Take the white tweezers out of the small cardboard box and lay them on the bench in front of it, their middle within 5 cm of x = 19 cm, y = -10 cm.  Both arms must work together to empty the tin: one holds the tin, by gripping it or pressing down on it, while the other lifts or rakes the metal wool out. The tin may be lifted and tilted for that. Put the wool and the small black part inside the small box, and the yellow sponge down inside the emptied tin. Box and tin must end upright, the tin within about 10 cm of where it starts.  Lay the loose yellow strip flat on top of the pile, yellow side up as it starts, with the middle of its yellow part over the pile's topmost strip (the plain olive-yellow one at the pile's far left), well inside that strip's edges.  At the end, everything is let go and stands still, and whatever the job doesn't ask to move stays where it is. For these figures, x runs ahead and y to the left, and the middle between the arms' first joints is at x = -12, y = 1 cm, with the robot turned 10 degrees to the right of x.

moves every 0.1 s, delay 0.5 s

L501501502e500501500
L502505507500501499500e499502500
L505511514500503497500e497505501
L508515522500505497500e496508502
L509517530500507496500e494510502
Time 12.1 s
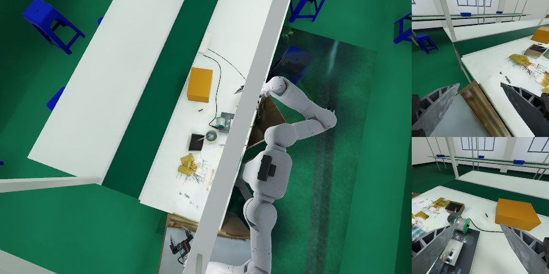C579 R540762365417556493491499600082e655736323 L451796164447558562575499566083e557734135

L512520536500509495500e493511503
L514521542500510495500e491513504
L516522548499512495500e490514504
L518521552499513496500e488514505
L520520554499514496500e486514506
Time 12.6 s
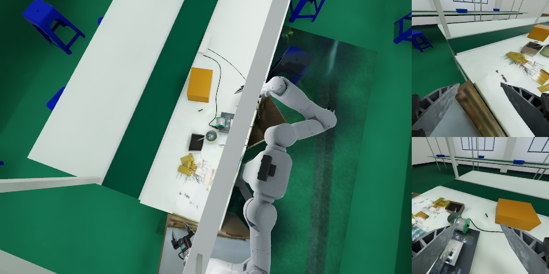C579 R540762365417556493491499600082e655736323 L454802171454561564579496561083e556737136

L523519555498515496500e485514507
L524516556497517497500e483513508
L525513555496518498500e481512508
L525511552495518499500e480510509
L526509549495518500500e479508509
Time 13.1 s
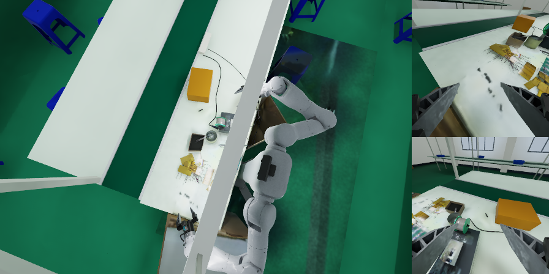C579 R540762365417556493491499600082e655736323 L463815194474566570589489544083e551743138

L526507544494518501500e479506509
L525505539494518502500e479504509
L524504534494518503500e479502509
L522504528493517504500e479500508
L520503523493515505500e481498508
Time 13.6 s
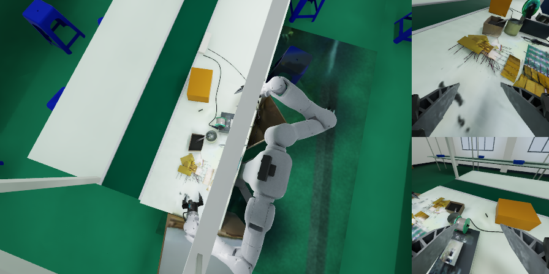C579 R540762365417556493491499600082e655736323 L475822218496573568597488519083e543748142

L517502518493514505500e482497507
L515501513493513505500e483496507
L512501510493512505500e485495506
L510501507494510505500e487495505
L508500505496509505500e490495504
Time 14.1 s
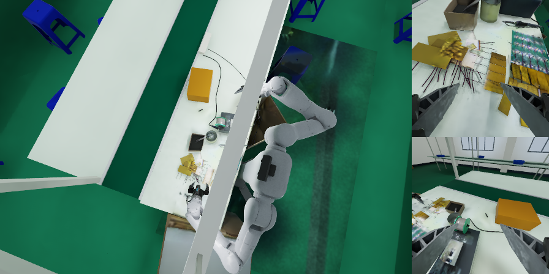C579 R540762365417556493491499600082e655736323 L487826234512581557599492490083e532750146

L506500503496507504500e492496503
L503500501497504503500e494496502
L501499501499503501500e496498501
Le498499501
hold
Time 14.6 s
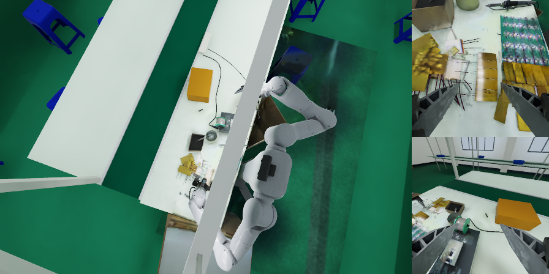C579 R540762365417556493491499600082e655736323 L494828239515589544596498470083e525748149

hold
hold
hold
L501501502499500501495
L503502504499500501495
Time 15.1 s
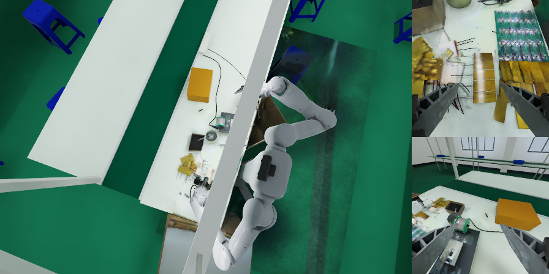C579 R540762365417556493491499600082e655736323 L496828239515590540594500465083e523747150

L505501506
L504501504
L504501504500500500495
L505502504500500500495
L506502505
L504502504
L504501504500500499494
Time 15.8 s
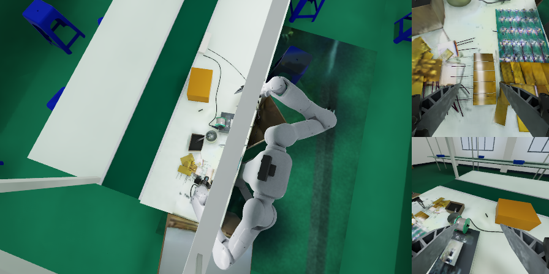C579 R540762365417556493491499600082e655736323 L496829240514591539594500465078e522748150

L504502504500500499494
L505502505
L504502503
L503503502
L504504503
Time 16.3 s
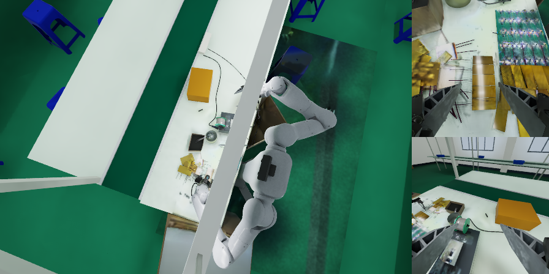C579 R540762365417556493491499600082e655736323 L497829242514591539594500465073e522749151

L504505503
L503506502
L502507500
L501507500
L501505499
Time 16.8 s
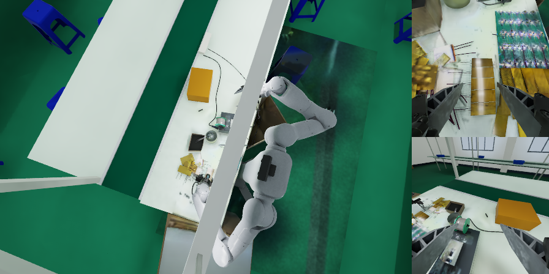C579 R540762365417556493491499600082e655736323 L499830244514591539594500465069e522750152

L501505500
L501506500
L502507500
L500500500
L500500500500500500500
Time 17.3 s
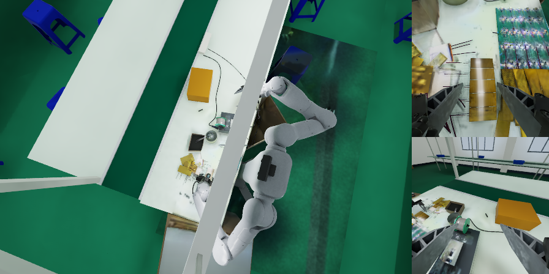C579 R540762365417556493491499600082e655736323 L499833244515591539594500465069e522751153

L500500500
hold
hold
hold
L501500499500500500492
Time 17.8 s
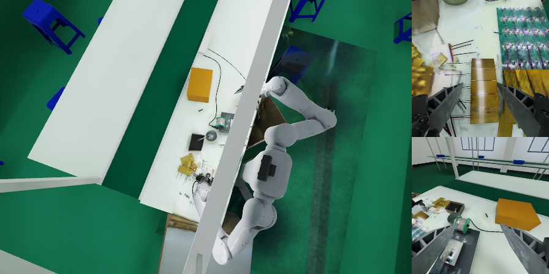C579 R540762365417556493491499600082e655736323 L499833245514591540594501465068e521752153

L501501499500500500492
L500502499500500500495
L500503500
L500504499
L500500500
hold
L500499500
hold
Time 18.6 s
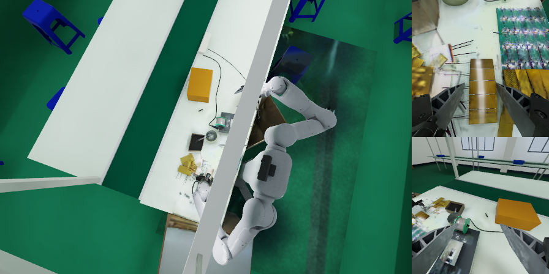C579 R540762365417556493491499600082e655736323 L499833245514590540594501465061e522752153

R488495496500500499500 L500499501500500500460
R476490493500500498500 L500500501500500500460
R457484484500499496491 L501500501500501500460
R444482479500499495491 L501500501501501500460
R437491469501496492488 L500500501501500500460
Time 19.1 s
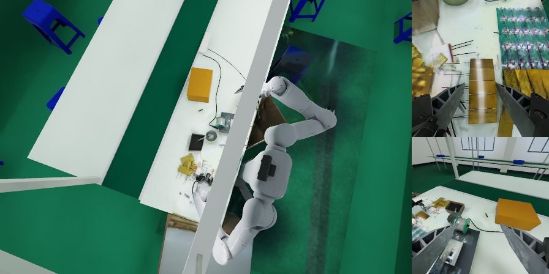C579 R540762365417556493491499600082e654736324 L499833245514591540594501465060e522752153

R438504464501495489493e446478567
R443517458501494488489e441467560 L500488499
R451532456501494486493 L500475499
R459542455502493485489 L498469501
R464546455503493485493 L498472502
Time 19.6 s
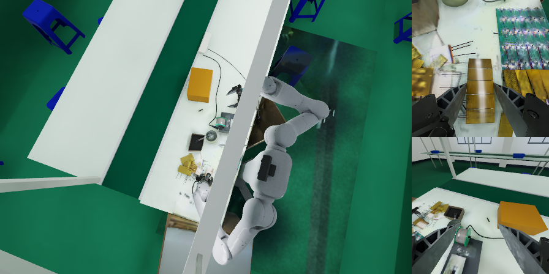C579 R523758360422562494495502600073e645736339 L499833246514590540593501464051e522751153

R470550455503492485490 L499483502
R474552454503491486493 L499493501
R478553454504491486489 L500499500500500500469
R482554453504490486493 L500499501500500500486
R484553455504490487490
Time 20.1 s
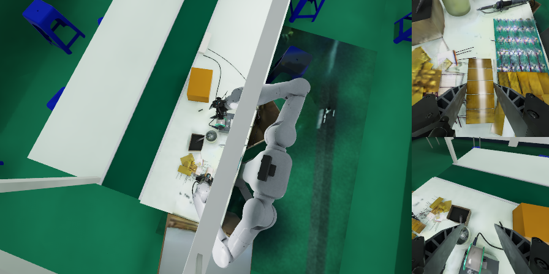C579 R498770341437577491490503599057e615724364 L499825245515590540594500465050e521749151

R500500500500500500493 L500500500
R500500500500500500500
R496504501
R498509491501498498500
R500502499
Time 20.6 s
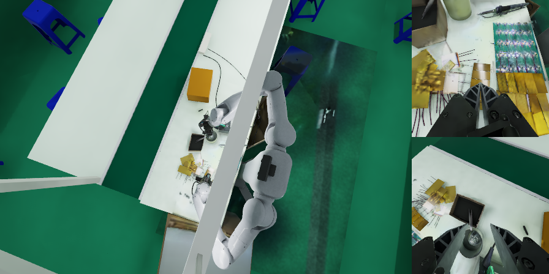C579 R485798318460591489476501597040e579716369 L499822245514591540594501465000e521747151

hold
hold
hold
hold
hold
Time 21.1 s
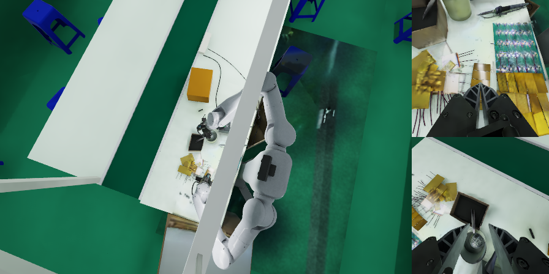C579 R485797318460591489476501597036e573716368 L499822245514590540594501465000e521747151

R499505496500499498500 L499502500499501500540
R498510492501498497500 L499505500499503500540
R496520484502496495500 L497509500500505500540
R495528477502494494500 L496511500500507499535
R496530482502496496500 L496511499499507499522
R498529489501498498500e479504491 L496510500499506500509
R500518496e489500495 L497508500500505500500
R501506499 L497507500500504500500
R498499500 L498504500
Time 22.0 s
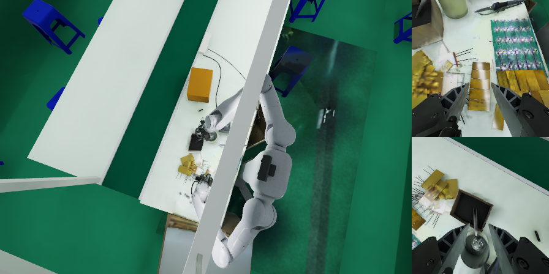C579 R484803314465593490473500596036e567717366 L499825245517591539591500460050e520748152

hold
hold
hold
L500502502500499501500
L500504502500498501500
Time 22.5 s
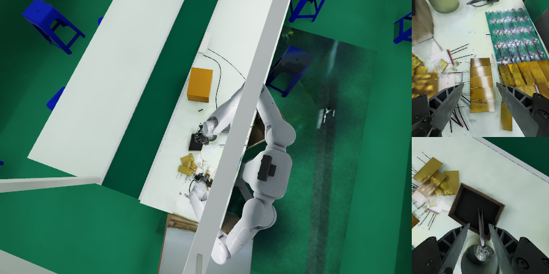C579 R484812310468594490470500596036e559718363 L498829244521591536587499451065e519750155

L503506502501498500500
L503504501
L503504500
L501505500
L501507500
L500505500
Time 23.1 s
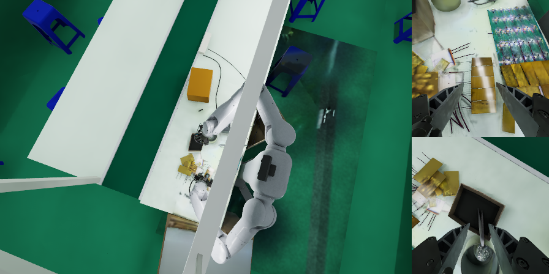C579 R483812310468594490470500596036e559718363 L497830245519591537588501453065e519751155

L500505500
L500506499
L501507499
L501505500
L500500500
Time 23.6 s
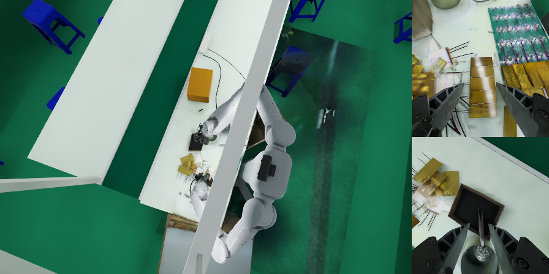C579 R483812310468594490470500596036e559718363 L498832245519591538588501453065e519752155

hold
L500499500
hold
hold
hold
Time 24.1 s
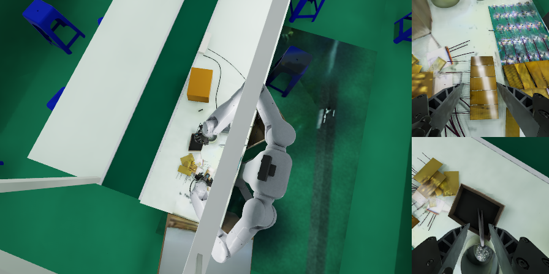C579 R483812310468594490470500596036e559718363 L497833245519590538588501453066e519752155

R499505500501497496500 L502500500501500500460
R498510500503494492500 L503500499501500500460
R496515500504492490494 L503500498500500500460
R496517499504491489494 L501500498499500500460
R497518499503494492500e475493483 L500500499500500500460
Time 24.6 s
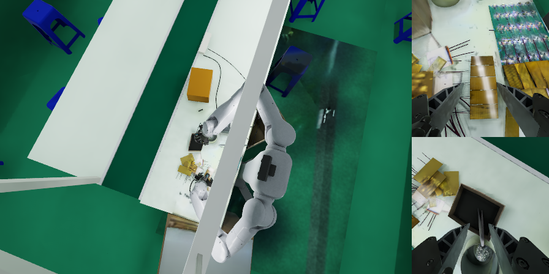C579 R483812310468594490470500596036e558718362 L497833245519591538589500453066e519752155

R498516499502498497500e482493487 L500500499500500500460
R499514501 L500493499
R500514500 L500486499
R502510499500500499470 L498480501
R502505499500500499470e494493495 L498478501
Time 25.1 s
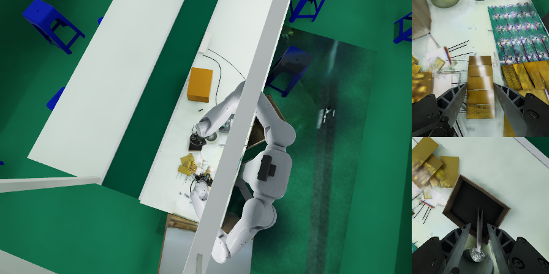C579 R482819310484598491459501591031e549718357 L498833245519590538588501453051e519752155

R501502499499500499483e494490495 L499479501
R501500501500499500489 L498481500
R501501501500500500489 L498489500
R501501500500500500489 L498496500
R501487500
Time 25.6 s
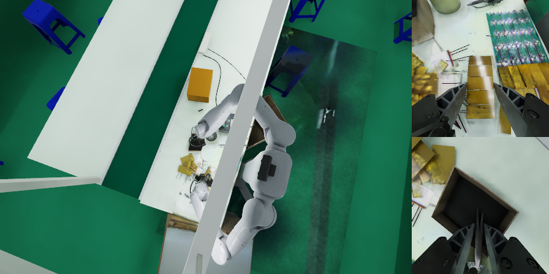C579 R481824310484598492459500591012e545717354 L498827245520590538589500453051e519750154

R501472500
R497465501e506473500
R496466501e505471498
R497479502
R498491501
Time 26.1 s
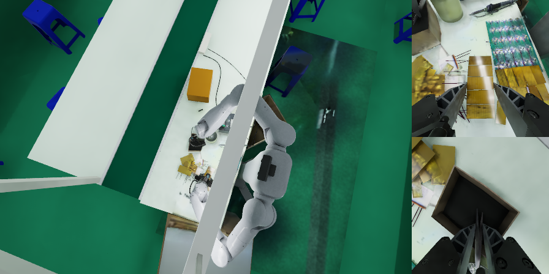C579 R482823310485599492459501591012e544715353 L498822245519590538588501453051e519748153

hold
hold
hold
hold
hold
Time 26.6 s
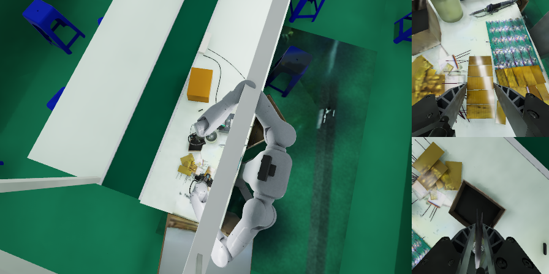C579 R481811310484598492459501591012e547706354 L498822245519591538588501453051e519748153

hold
R506499492500504502490 L497497501500493500490
R513498484500508505490 L494493502500486500490
R524506472499514509490 L485495503500478500490
R531514464498519512490 L476498505500471500490
R535522464497521513490 L472499506500467500490
R531524469497523515490 L473499508500467499490
R525524476497520511490 L473500509501468499490
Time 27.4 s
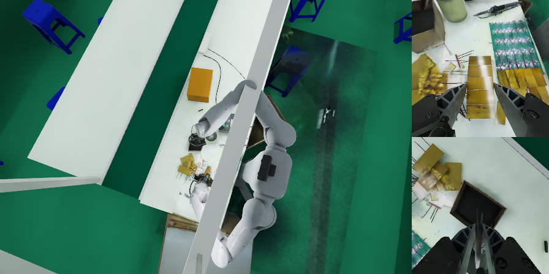C579 R484810307480598494464499593012e547707354 L496820245515590540593501463051e520748152

R522525479497515507490 L472500510501468499490
R512525487499508505490 L471503506500467500490
R512528488 L465503503498463500490
R506527496500501500490 L464506504498459499490e490521523
R503526499 L464508506498457499490e489528531
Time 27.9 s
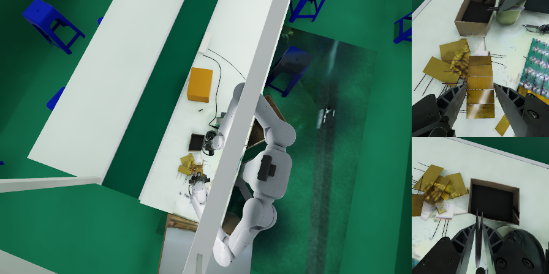C579 R495819294454589504505498600012e545716353 L481819249491590542598500521051e522752153

R502516500500501500515 L466509506498457498490e488527535
R501506500500501499515 L469510506499458498490e487525538
R500500500500501500512 L479511505499469498490e489518530
L491511506500484498490
L494513503500491500490
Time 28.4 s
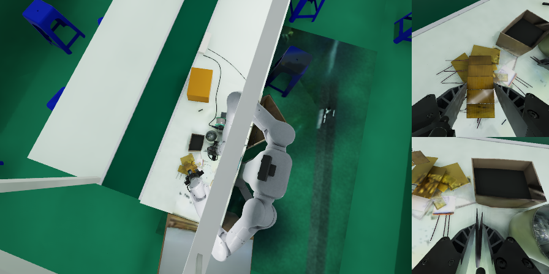C579 R498829290449586507512500599012e539727349 L469819251472590535579500562051e518755158

L497516502500494500490
L501512500499497499518
L502505500499499499518
L501502500500500499515
Le498497499
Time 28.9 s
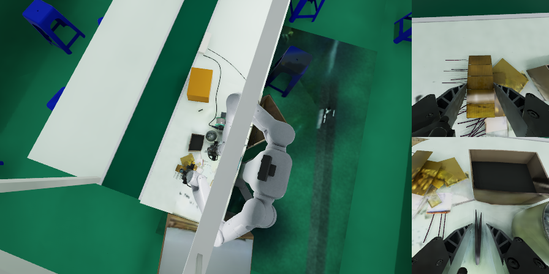C579 R498832291450586507514500599025e539729348 L457823253460590516537500593051e514764170

hold
hold
hold
hold
hold
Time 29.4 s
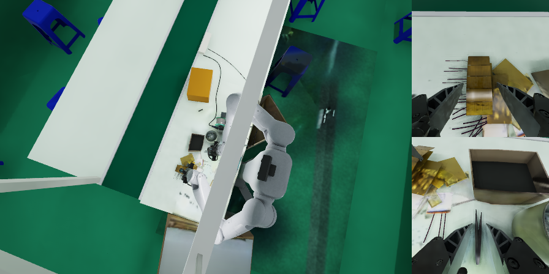C579 R498832290450586507514500599025e539729348 L457826254460591515535499594067e514765172

R500486500500499499500 L501487501500502501500
R500472500 L501474501501503501500
R488454510501498499500 L505463512504511502500
R480446519502496497500 L509461520506518503500
R460459536502495497500 L516471530508524505492
R448479549503494496500 L519482536509528506492e494482489
R443491560504495495500 L525491538509530504489e492481492
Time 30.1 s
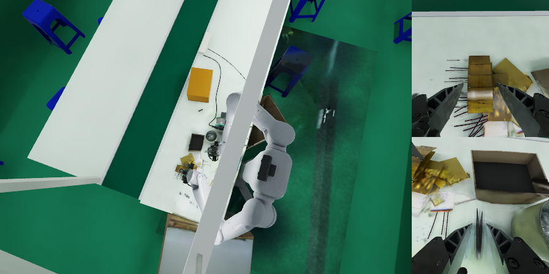C579 R499827290451587507513499599025e541725350 L458822254461591516537500593067e513763171

R445494559504495494500 L523492536508531505493
R447494559504495494500 L524494537508530505490
R449494558504494494500e490502493 L524497537508529504493
R461497564505493493500e491505494 L524497539509530504490e482485513
R473501568505492491500 L523498539509530505493e480486518
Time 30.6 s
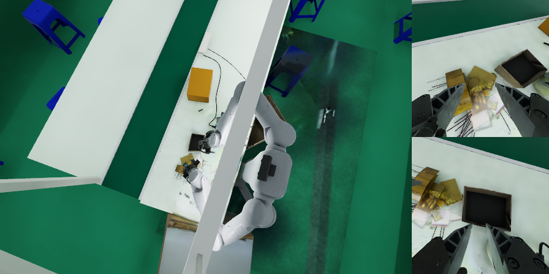C579 R485813303459591504500495600025e547712355 L465810268467584542570492571059e511757167

R498506571505491489500 L522499537508530505490
R517508570506490488500 L523500538508530505493
R535511567506490488505 L520504537508527505492
R541509565506491490500 L518507536507524504495
R541516553504492491500e507493504 L513512530504515502500
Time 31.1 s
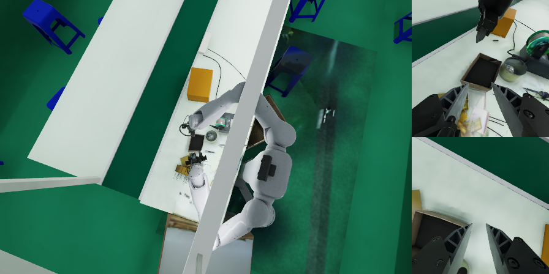C579 R462811332470595505484490598025e545711354 L478808288491572568597491521044e505752170

R537523543504493492500e501500501 L509513525502507501500
R526527525504495494500 L506509513501503500500
R516528509501498496500 L504504505
R508518501
R504507502 L502500501
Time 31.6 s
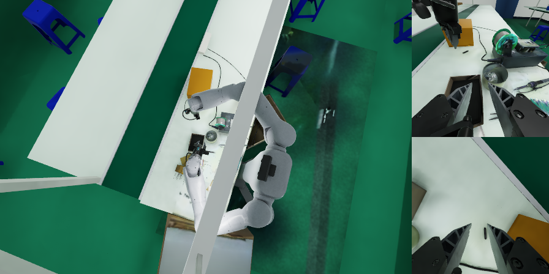C579 R474817363488599509461486591030e546710354 L489809306521563575596499474032e497750185

L502500500
hold
hold
hold
R501503502501494500500 L505506507
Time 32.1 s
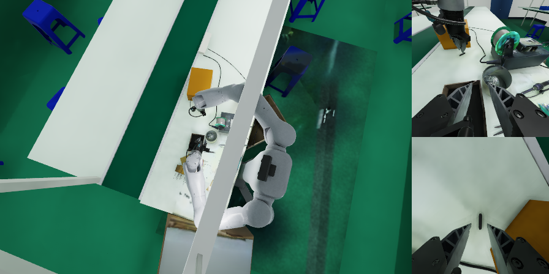C579 R483827371494599512454487588030e546713354 L490812311524562575595500470031e497752191

R501505502501488501500 L508511514500501500500
R502507501500488500500 L509514517
R502507501500489500500 L506513516
R501509502500494500500 L505512515
R502512501 L504512515
R501508501500500500470 L504512514
R500503499500500500470 L504512513
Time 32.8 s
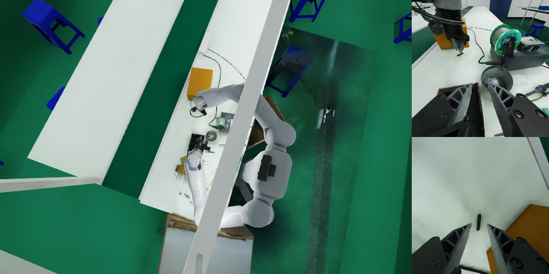C579 R483829372492599512444486581030e545714354 L493815315525562575595500469031e497754195

R498500499500500500484 L502507508499500500469
R499500499500500500494 L500502503499500500469
R499500499500500500494 L498499500500500500483
R500500499500500500494 L497500500
R500487499 L497500500
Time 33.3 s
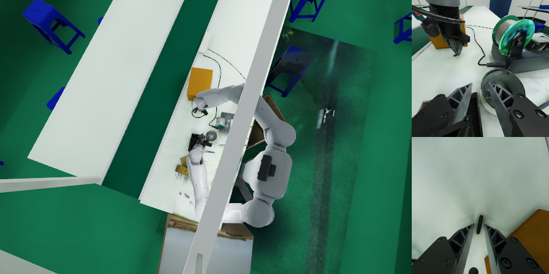C579 R483833372491599511439486578007e545715354 L496821323525562575595500469031e498757202

R500475499 L497500500
R499470503 L500488497
R500472503 L502477494
R500483503 L505458491
R500493502 L506449489
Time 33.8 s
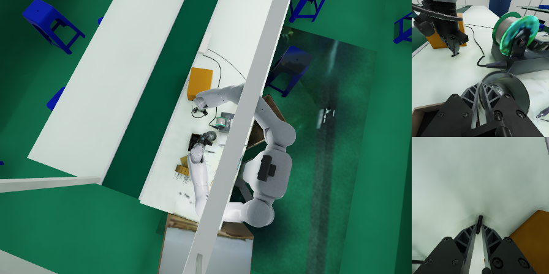C579 R483831371492599511439486578007e545714354 L496822323525562575595500468005e498757203

R502499502 L505455491
R502500502 L504466494
R502500503 L503483497
R502500503 L501491500
L501498500
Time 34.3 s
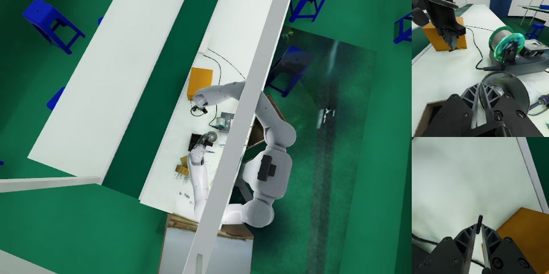C579 R483821372491599511439486578007e547708355 L497812320525563574595499469005e496754199

L501498500e502504499
L501497501
L502498501
L502499501
hold
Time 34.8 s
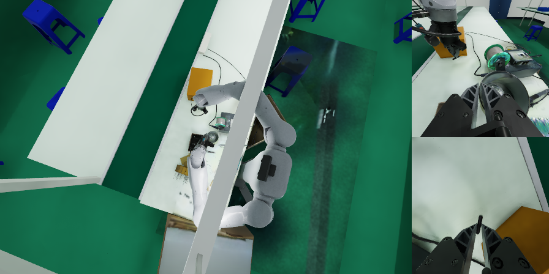C579 R483821372491599511439486578007e548707355 L498801318525562574595500469005e495750194

hold
R498487495501501499494 L490496493504503505496
R496473491501502498494 L478492487508505511496
R484461471502503498494 L456488480512507518496
R477456455503503497494 L446485479515510523496
R473458439504502496494 L439487484516510525496
R475461437504502496494 L443489492517511525496
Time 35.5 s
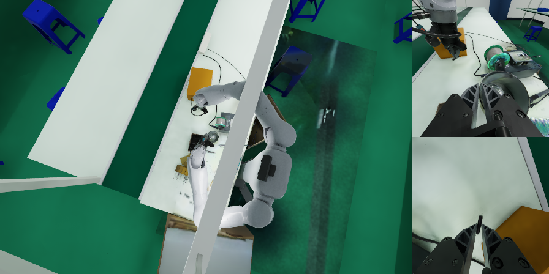C579 R483821372492599512439486578007e547706354 L498800318525561575594502467005e495750193

R483481430498501504494 L447490501516510524496
R491498426493500512494e505493502 L450491507516510523496
R509519429489500514494e512500511 L462492510513507518496
R513528436489499516494 L470496508509504512496
R515532452490500512494 L485497505504502506496
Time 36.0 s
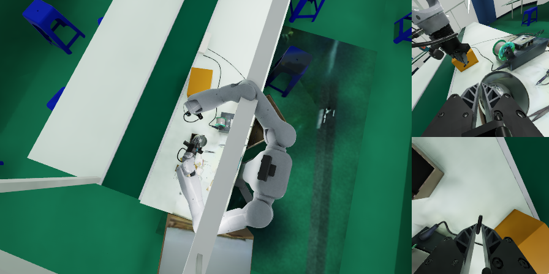C579 R476801351502598517446486583007e544698348 L475792310520545587575550456005e495746188

R514532466492500508494 L492499502
R508530481496500505494 L498498501
R507529488 L498498501
R503526493499500501494 L498498500
R502526496
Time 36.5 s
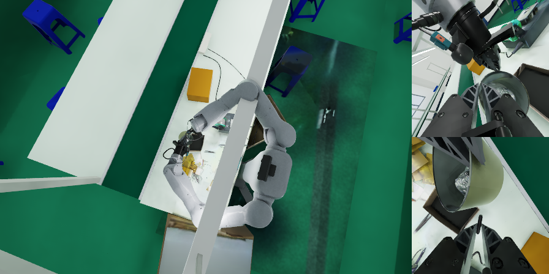C579 R476808319476597503450485585007e544698349 L459790314521533592552576461005e494747195

R502516499500500500514
R502506499500500499513
R499500498500500500510
hold
hold
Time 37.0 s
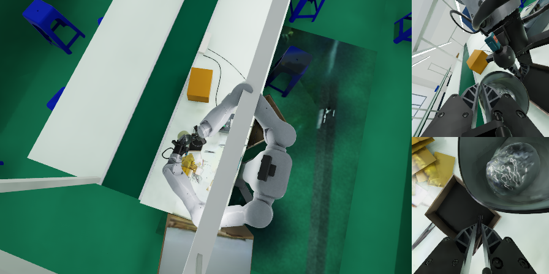C579 R477821314470595499451486586007e543706351 L458789314520533592552576461005e493747196

hold
hold
hold
hold
hold
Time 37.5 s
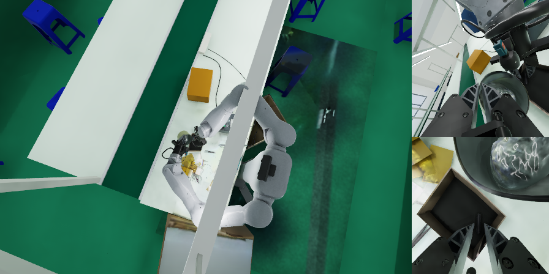C579 R478823314471596499451486586019e542707350 L458789314520534592552576461005e493747196

hold
R500487500499501502500 L503501500502500502496
R500474500498503505500 L505501500504500503496
R500470500495508513500 L511503499505501504496
R502473499493513520500 L512504499507501506496
R507483498491516522507 L515504498509501508496
R508489497490517524507 L518505497510501508496
R511495497489517524508 L519506497511501509496
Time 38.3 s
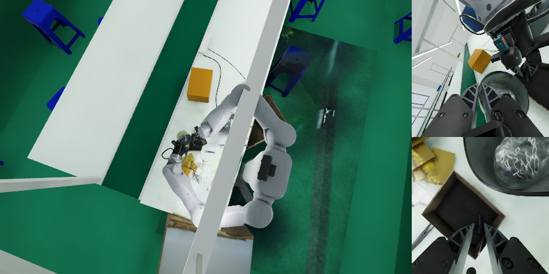C579 R478820313469595499452486587019e544707351 L458789314519532593550578463005e494747195

R513497497489517523505 L519507498511500510496
R513498497490517523507 L517508499511500509496
R513500496490516523505e498541499 L515508500510501508496
R514501493500513518508e483539490 L512510501509500507496
R514500493510511513506 L510510502508500506496
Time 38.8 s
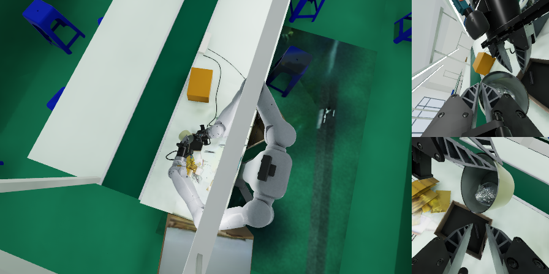C579 R477807312429571500485485598027e556712361 L464790313515518597535591477005e497753190

R510495487520508510509 L509511503507500506496
R510494487526508508506 L507510504507500506496
R509497491526509506509 L505509504505500504496
R514502510530514506506e590608470 L504508503503500502496
R509505521528515504500e568578469 L503505502
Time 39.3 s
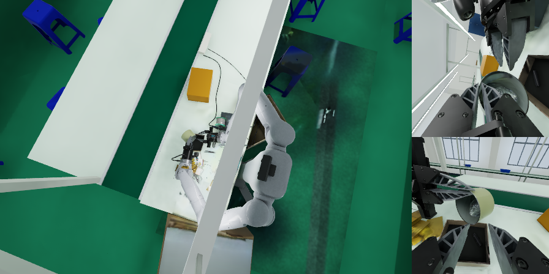C579 R481802313410537521518488598038e558733360 L470793313513503599519598494005e502760189

R503510524522513501500e544551473 L503504502
R503515513508507498500 L503502501
R501505502 L503501501
L503501501
L503501501
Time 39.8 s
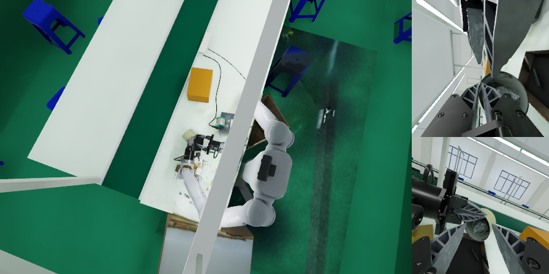C579 R480795307408512537529459586049e566760353 L471796313513496599512599502005e504763191

L502501501
hold
hold
hold
hold
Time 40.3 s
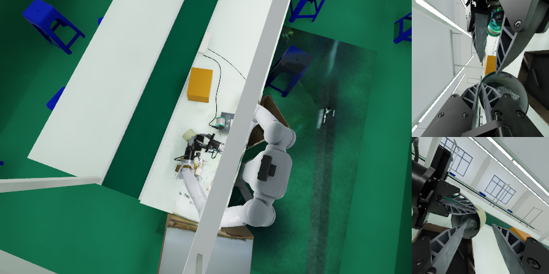C579 R480798312411507546536448577049e576771347 L471796314513496599512599502005e504764192

R496500504500501499500 L503500501
R492501508 L505501502
R486501515501502500500 L504501501
R482502521e508505497 L500500500501500499496
R479502523501502500500e509506496
R483507524500504499500
R486505517
R489502512
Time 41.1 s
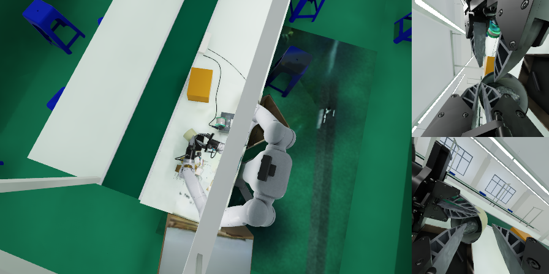C579 R478799313412507547536448577049e576771347 L473797314513496599512599503005e504764192

R494504506497501499500e506505496 L500500499
R498506503495501498500e509507495 L500500499500500501496
R503508499494500499500 L502500499499500505496
R504507497494500500500 L503500499499501507496
R507505494495499503500 L506499499499501512496
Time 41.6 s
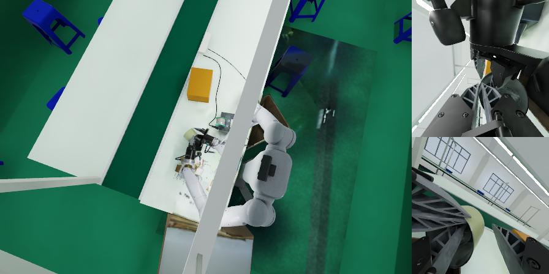C579 R470800323413507549539447575049e577772346 L473797314513495599513599503005e504764192

R510503490497497506500 L507499498499500516496
R512507489494497509500e515508493 L509498497499500516496
R511510491490497510500e517510491 L509499497499499516496
R510517492480498514500 L509500497500499515496
R509519492472498518500 L509501496501499514496
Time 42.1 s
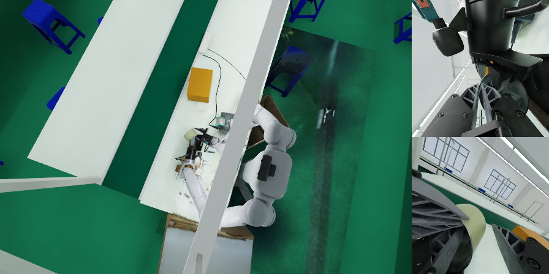C579 R469802323413511549539453579049e580774345 L474797314514497599505600502005e504764191

R508520492473497515500 L508502496501498514496
R507519492476495512500 L509503497500498515496
R504515493486492504500 L509504497499497516496
R503513495496490497500 L509505497499496517496
R503508498501487491500 L510506498498495518496
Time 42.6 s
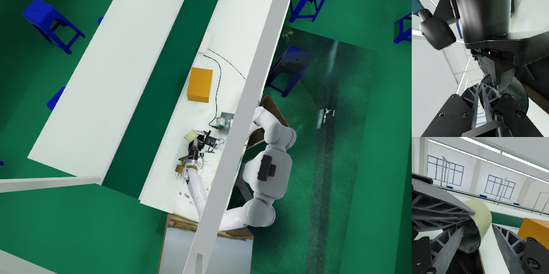C579 R474806318409500542542490590049e586777342 L478797313512503599474597501005e504762186

R503506499504486488500 L511506498497494519496
R503502500506488490500 L510505499498494518496
R504504499506490492500 L509506499499494517496
R505505497505492494500 L509507499499493516496
R506505497504494495500 L509507498500493515496
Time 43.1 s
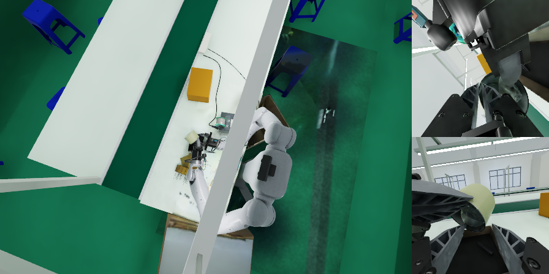C579 R476813313404504529529513595049e589777342 L480799312504506600449586497005e506762182

R506505497503497497500 L508505498501495512496
R505504497 L506505499502496509496
R504504497502500500500 L505503500502498507496
R504504496 L504504500501499505496
R507502496 L501502500
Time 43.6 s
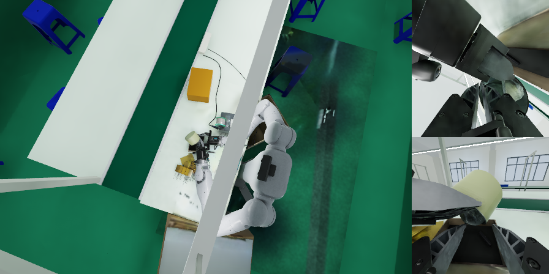C579 R478816311402519511511501599049e592769351 L484803311487508599423562485005e508763179

R511500496
R514499496
R514499498
R514498498
R513498497
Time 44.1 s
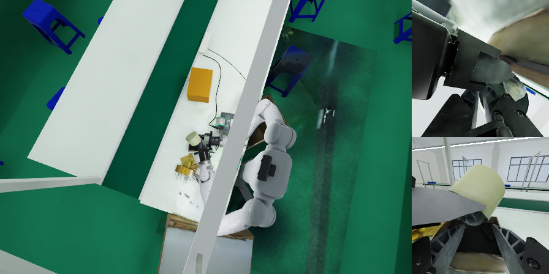C579 R480817309402518511510498599049e593768352 L485804311482504598417553483005e509765179

R508500498
R504501500
R502501501
R501501501
hold
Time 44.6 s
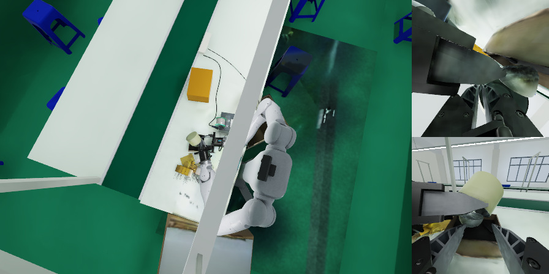C579 R486815307402518510510498599049e595767352 L485804311482503598417553483005e509765179

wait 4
R500491501499501493500 L498486500
R499482501498501485500 L495472501500500499496
R495462502496502478500 L486467502496502483496
R494454505495503473500 L479473503491505467496
R490449524496499479500 L472470504490506463496
R487453545498496485500 L469471506490506463496
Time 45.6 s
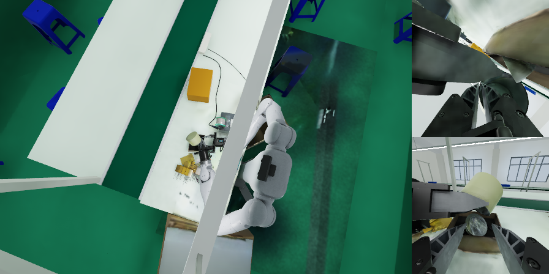C579 R487816307403522511511498599049e595766354 L486804311482504598417553483005e509764179

R490464568501496487500 L473477507489504463496
R492470575501496489500 L480481509488503463496
R504479581502498490500 L491488509485497465496
R514483580502500491500 L495492508482490467497
R527491576502501491500 L505495508481489466497e491493521
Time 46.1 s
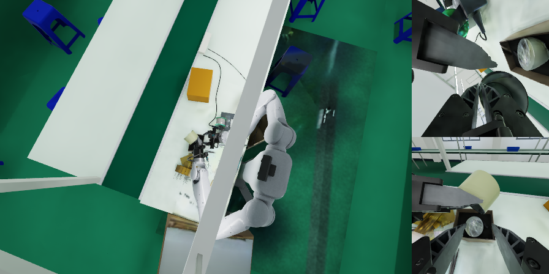C579 R487802312422563507511502599049e594753361 L479794312497524597451584477005e503755178

R535494572502502491500 L506496507480489466497
R547499565502502490500 L508497509480489466497
R553503558502502490500 L508498509480489467497
R563509545501503488500 L509499509480489466497
R569511533501504487500e526466482 L509499508480488466497
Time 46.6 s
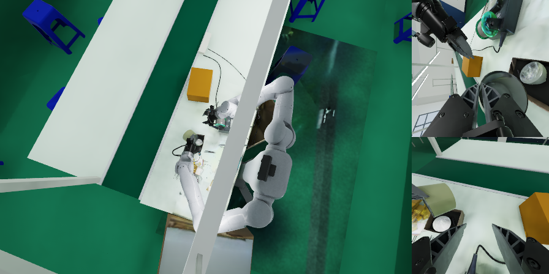C579 R491792349438578500503502600049e605725367 L474790315516549586524582448004e495747190

R574513520500504486500e526469479 L515502510483488470497
R571511509499504488500 L522506511486489474497
R572513506500503488500 L541519509493490485497
R575515504500503487500 L556530508499490496497
R573514502499504487500 L549546502500494499497
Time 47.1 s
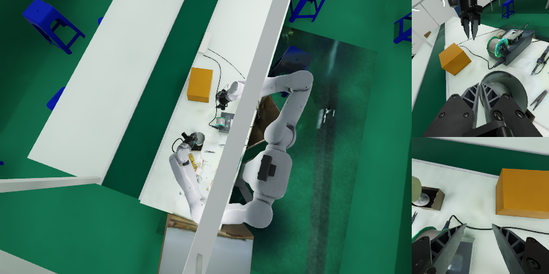C579 R514794371451587502506501600049e616705363 L479791317535562570570532437004e492746202

R571513500499504487500 L528557499500497499497
R564511497498502485500 L509549498500497499497
R559509495498501483500e501491492 L505534499e511517503
R545507495498500485500e501495496 L501520501
R534505494498500489500 L501515501
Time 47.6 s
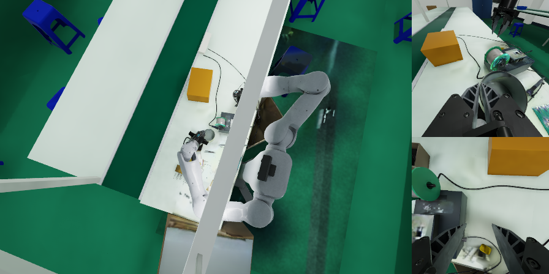C579 R550802375472596503512500599049e625691353 L495801322538562568587501450004e495752206

R518503496499500494500 L500507501500499500528
R507501498 L500502500500499500528
L501500500500500500520
hold
hold
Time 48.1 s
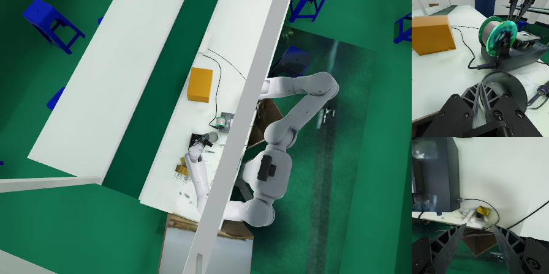C579 R578806374496600501514499599049e626684347 L500820322537562569588500453004e501762206

hold
hold
hold
R499503500499494500500 L498487495
R498506500499488500500 L495474491
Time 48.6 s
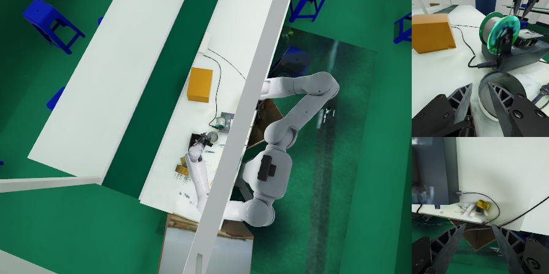C579 R582807374500600501514499599049e625683348 L500821322536562570589500454031e501762204

R497510502500479500500 L490465473
R496513502500473500500 L488463455
R496516502499471500500 L487474439
R496517501499470500500 L488483434
R496517501499469499500 L489489430
R495518501499469499500 L490490430
R494522502499470500500 L490490433
R494525502499470500500e494522514 L490490435
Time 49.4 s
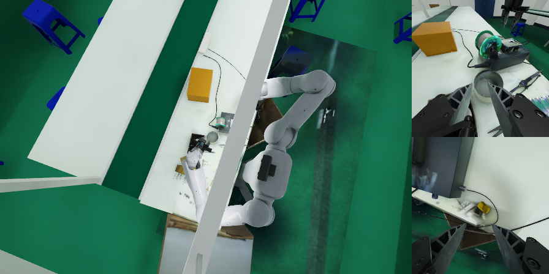C579 R580811375500600501480499598049e622685351 L498808309537562569588500453031e500757192

R495523501499473500500e496522513 L492492450
R493521500498477501500 L493495464
R496520500499485500500 L498497483
R498521499499492500500 L499499494
R498513498499497500500
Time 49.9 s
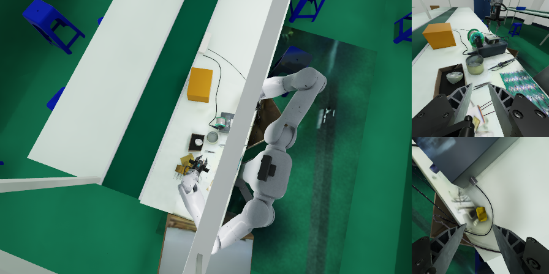C579 R578820377500600501430500571049e616690357 L493802275537562570588500453031e507748166

R499505499
hold
hold
hold
hold
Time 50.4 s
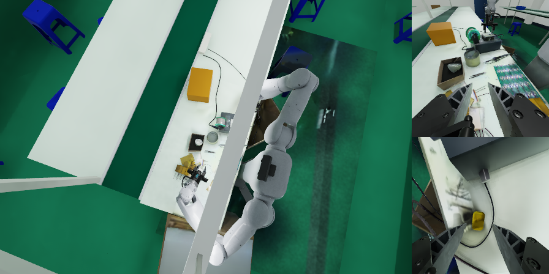C579 R576829378500600500412501548049e614698362 L491800263536562569589500453031e512743157

R501504499500505500492
R503506498500510501492
R503509498500507501494
R503510499500503500500
R501507499500501500478
R501503499500501500479
R500501500500500500488
R501501499500500500494
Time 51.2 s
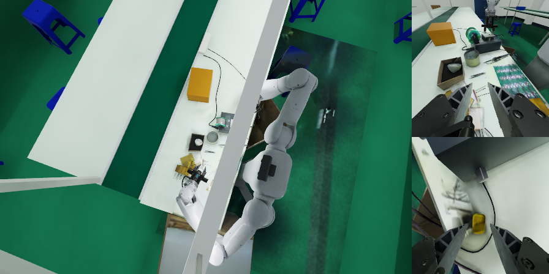C579 R577831377500600499416500555042e613700362 L491800263536562570589500454031e512743157

R501501499500500500494
R501501500500500500494
R501488500500500500504
R501476499
R500470502
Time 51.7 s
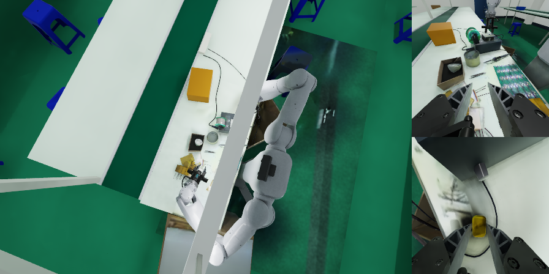C579 R577833377499600500417500556026e613701363 L491800263536562570589500454031e512743157

R499471503
R499482503
R499493502
R499498500
hold
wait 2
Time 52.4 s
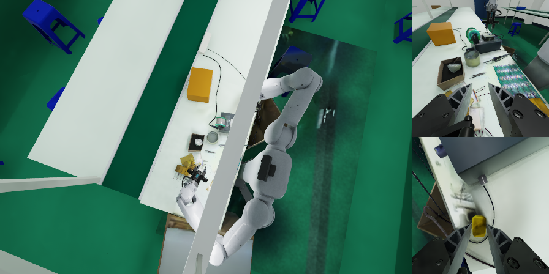C579 R577823377500600499417500556025e615694359 L491800263536562570589500454031e512743157

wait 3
R490491501498498501500
R481481502497496502500
R462471506495494504500
R450466504493492505500
R437470501494492506500
R434477496494492505500
R430484491493492504500
R429488489492493504500e481569521
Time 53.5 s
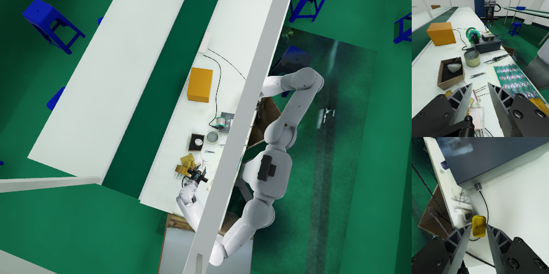C579 R572817376498600495415501553025e615693359 L491800263536562570589500454031e512743157

R427491483491493505500
R425490480491493506500
R426491469491494507500
R427492459491495507500e445540499
R438495450495495504500e450516498
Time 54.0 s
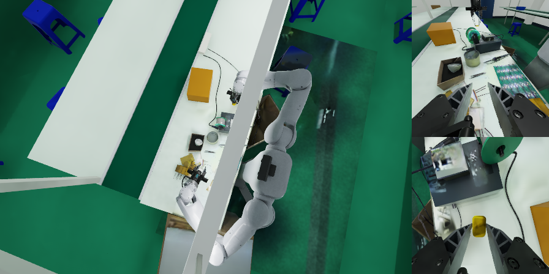C579 R540803375496598482408503538025e609710365 L491800263536562570589500454031e512743157

R447495448499496502500
R458498439500495502500
R468504432499495501500
R489510431504495499500e479497498
R505514431509496498500e484490500
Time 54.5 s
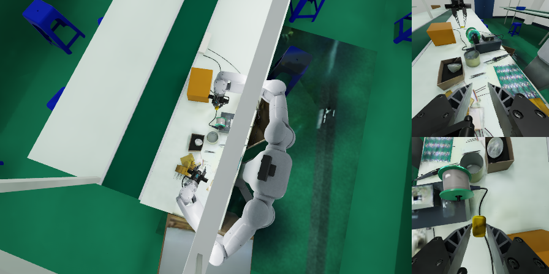C579 R508800361493595471404502530025e590739367 L491800263536562570589500454031e512743157

R520514441511496497500
R524514445510497498500
R519518460506497499500
R512521475503497499500e492497499
R505515491e495494501
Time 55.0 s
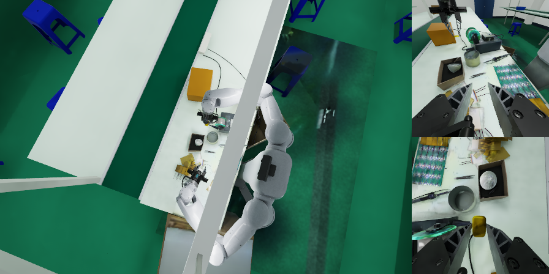C579 R498803330495597477403501525025e576743365 L491800263536562570589500454031e512743157

R501503498
hold
hold
hold
hold
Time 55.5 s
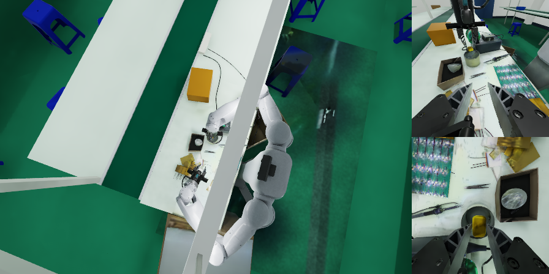C579 R505810314498599486403501523025e572743364 L491800263536562570589500454031e512743157

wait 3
R502510502503500500500
R504519504507500499500
R505523500504500498500
R503523498
R502524500e497502499
R503525499e497501499
R500521501
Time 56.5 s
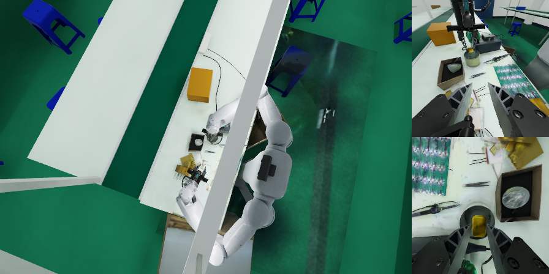C579 R506814315497600492403499523025e571742364 L491800263536562570589500454031e512743157

R500520500
R502513499500500499514
R502505499500500499507
hold
hold
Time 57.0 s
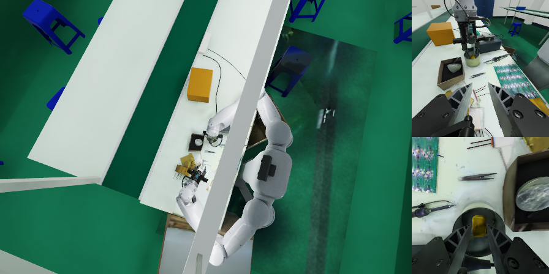C579 R506824314498600493403500523025e570744363 L491800263536562570589500454031e512743157

hold
hold
R501490500
R501481500
R497465502499500501500
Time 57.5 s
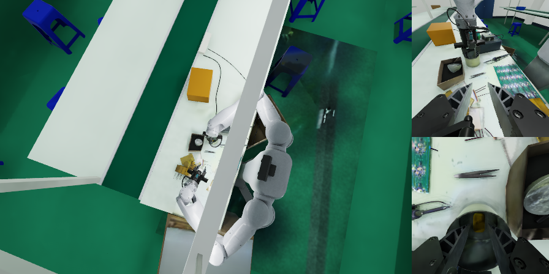C579 R506828314498600493403500522033e569745362 L491800263536562570589500454031e512743157

R494455503
R488456503491500505500
R484461502482500507500
R487474507485502505500e518487508
R490483508490502503500e510488505
R495491506496501501500
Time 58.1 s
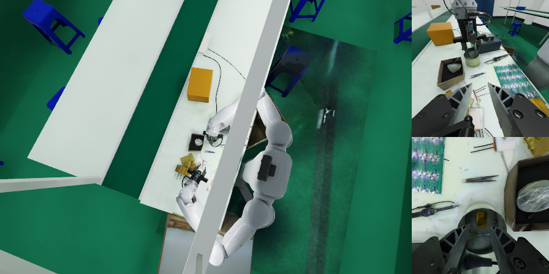C579 R507817314500600492402502522033e570742364 L491800263536562570589500454031e512743157

R497497505
R499499502
hold
hold
hold
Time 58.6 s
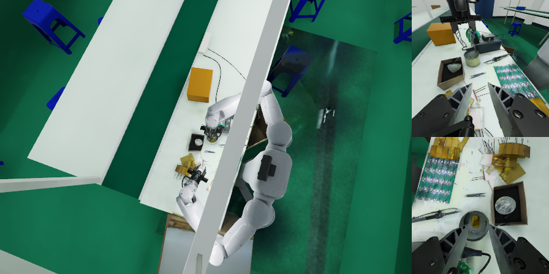C579 R502805313494595470402500521033e575737366 L491800263536562570589500454031e512743157

hold
hold
hold
hold
hold
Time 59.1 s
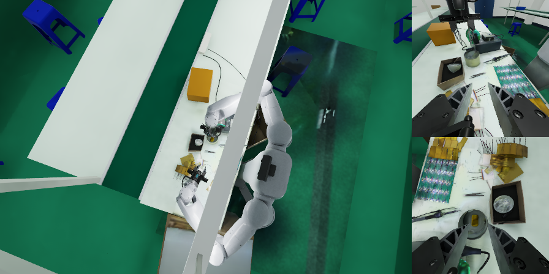C579 R501805314494595470402500522033e575737367 L491800263536562570589500454031e512743157

hold
hold
hold
hold
hold
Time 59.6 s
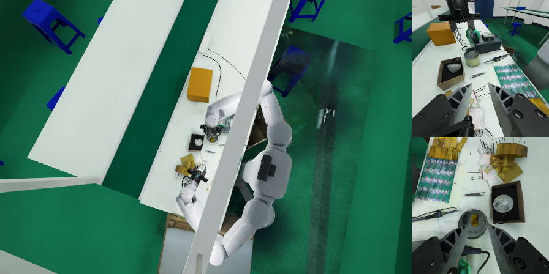C579 R501804314493595470402500522033e575736367 L491800263536562570589500454031e512743157

done
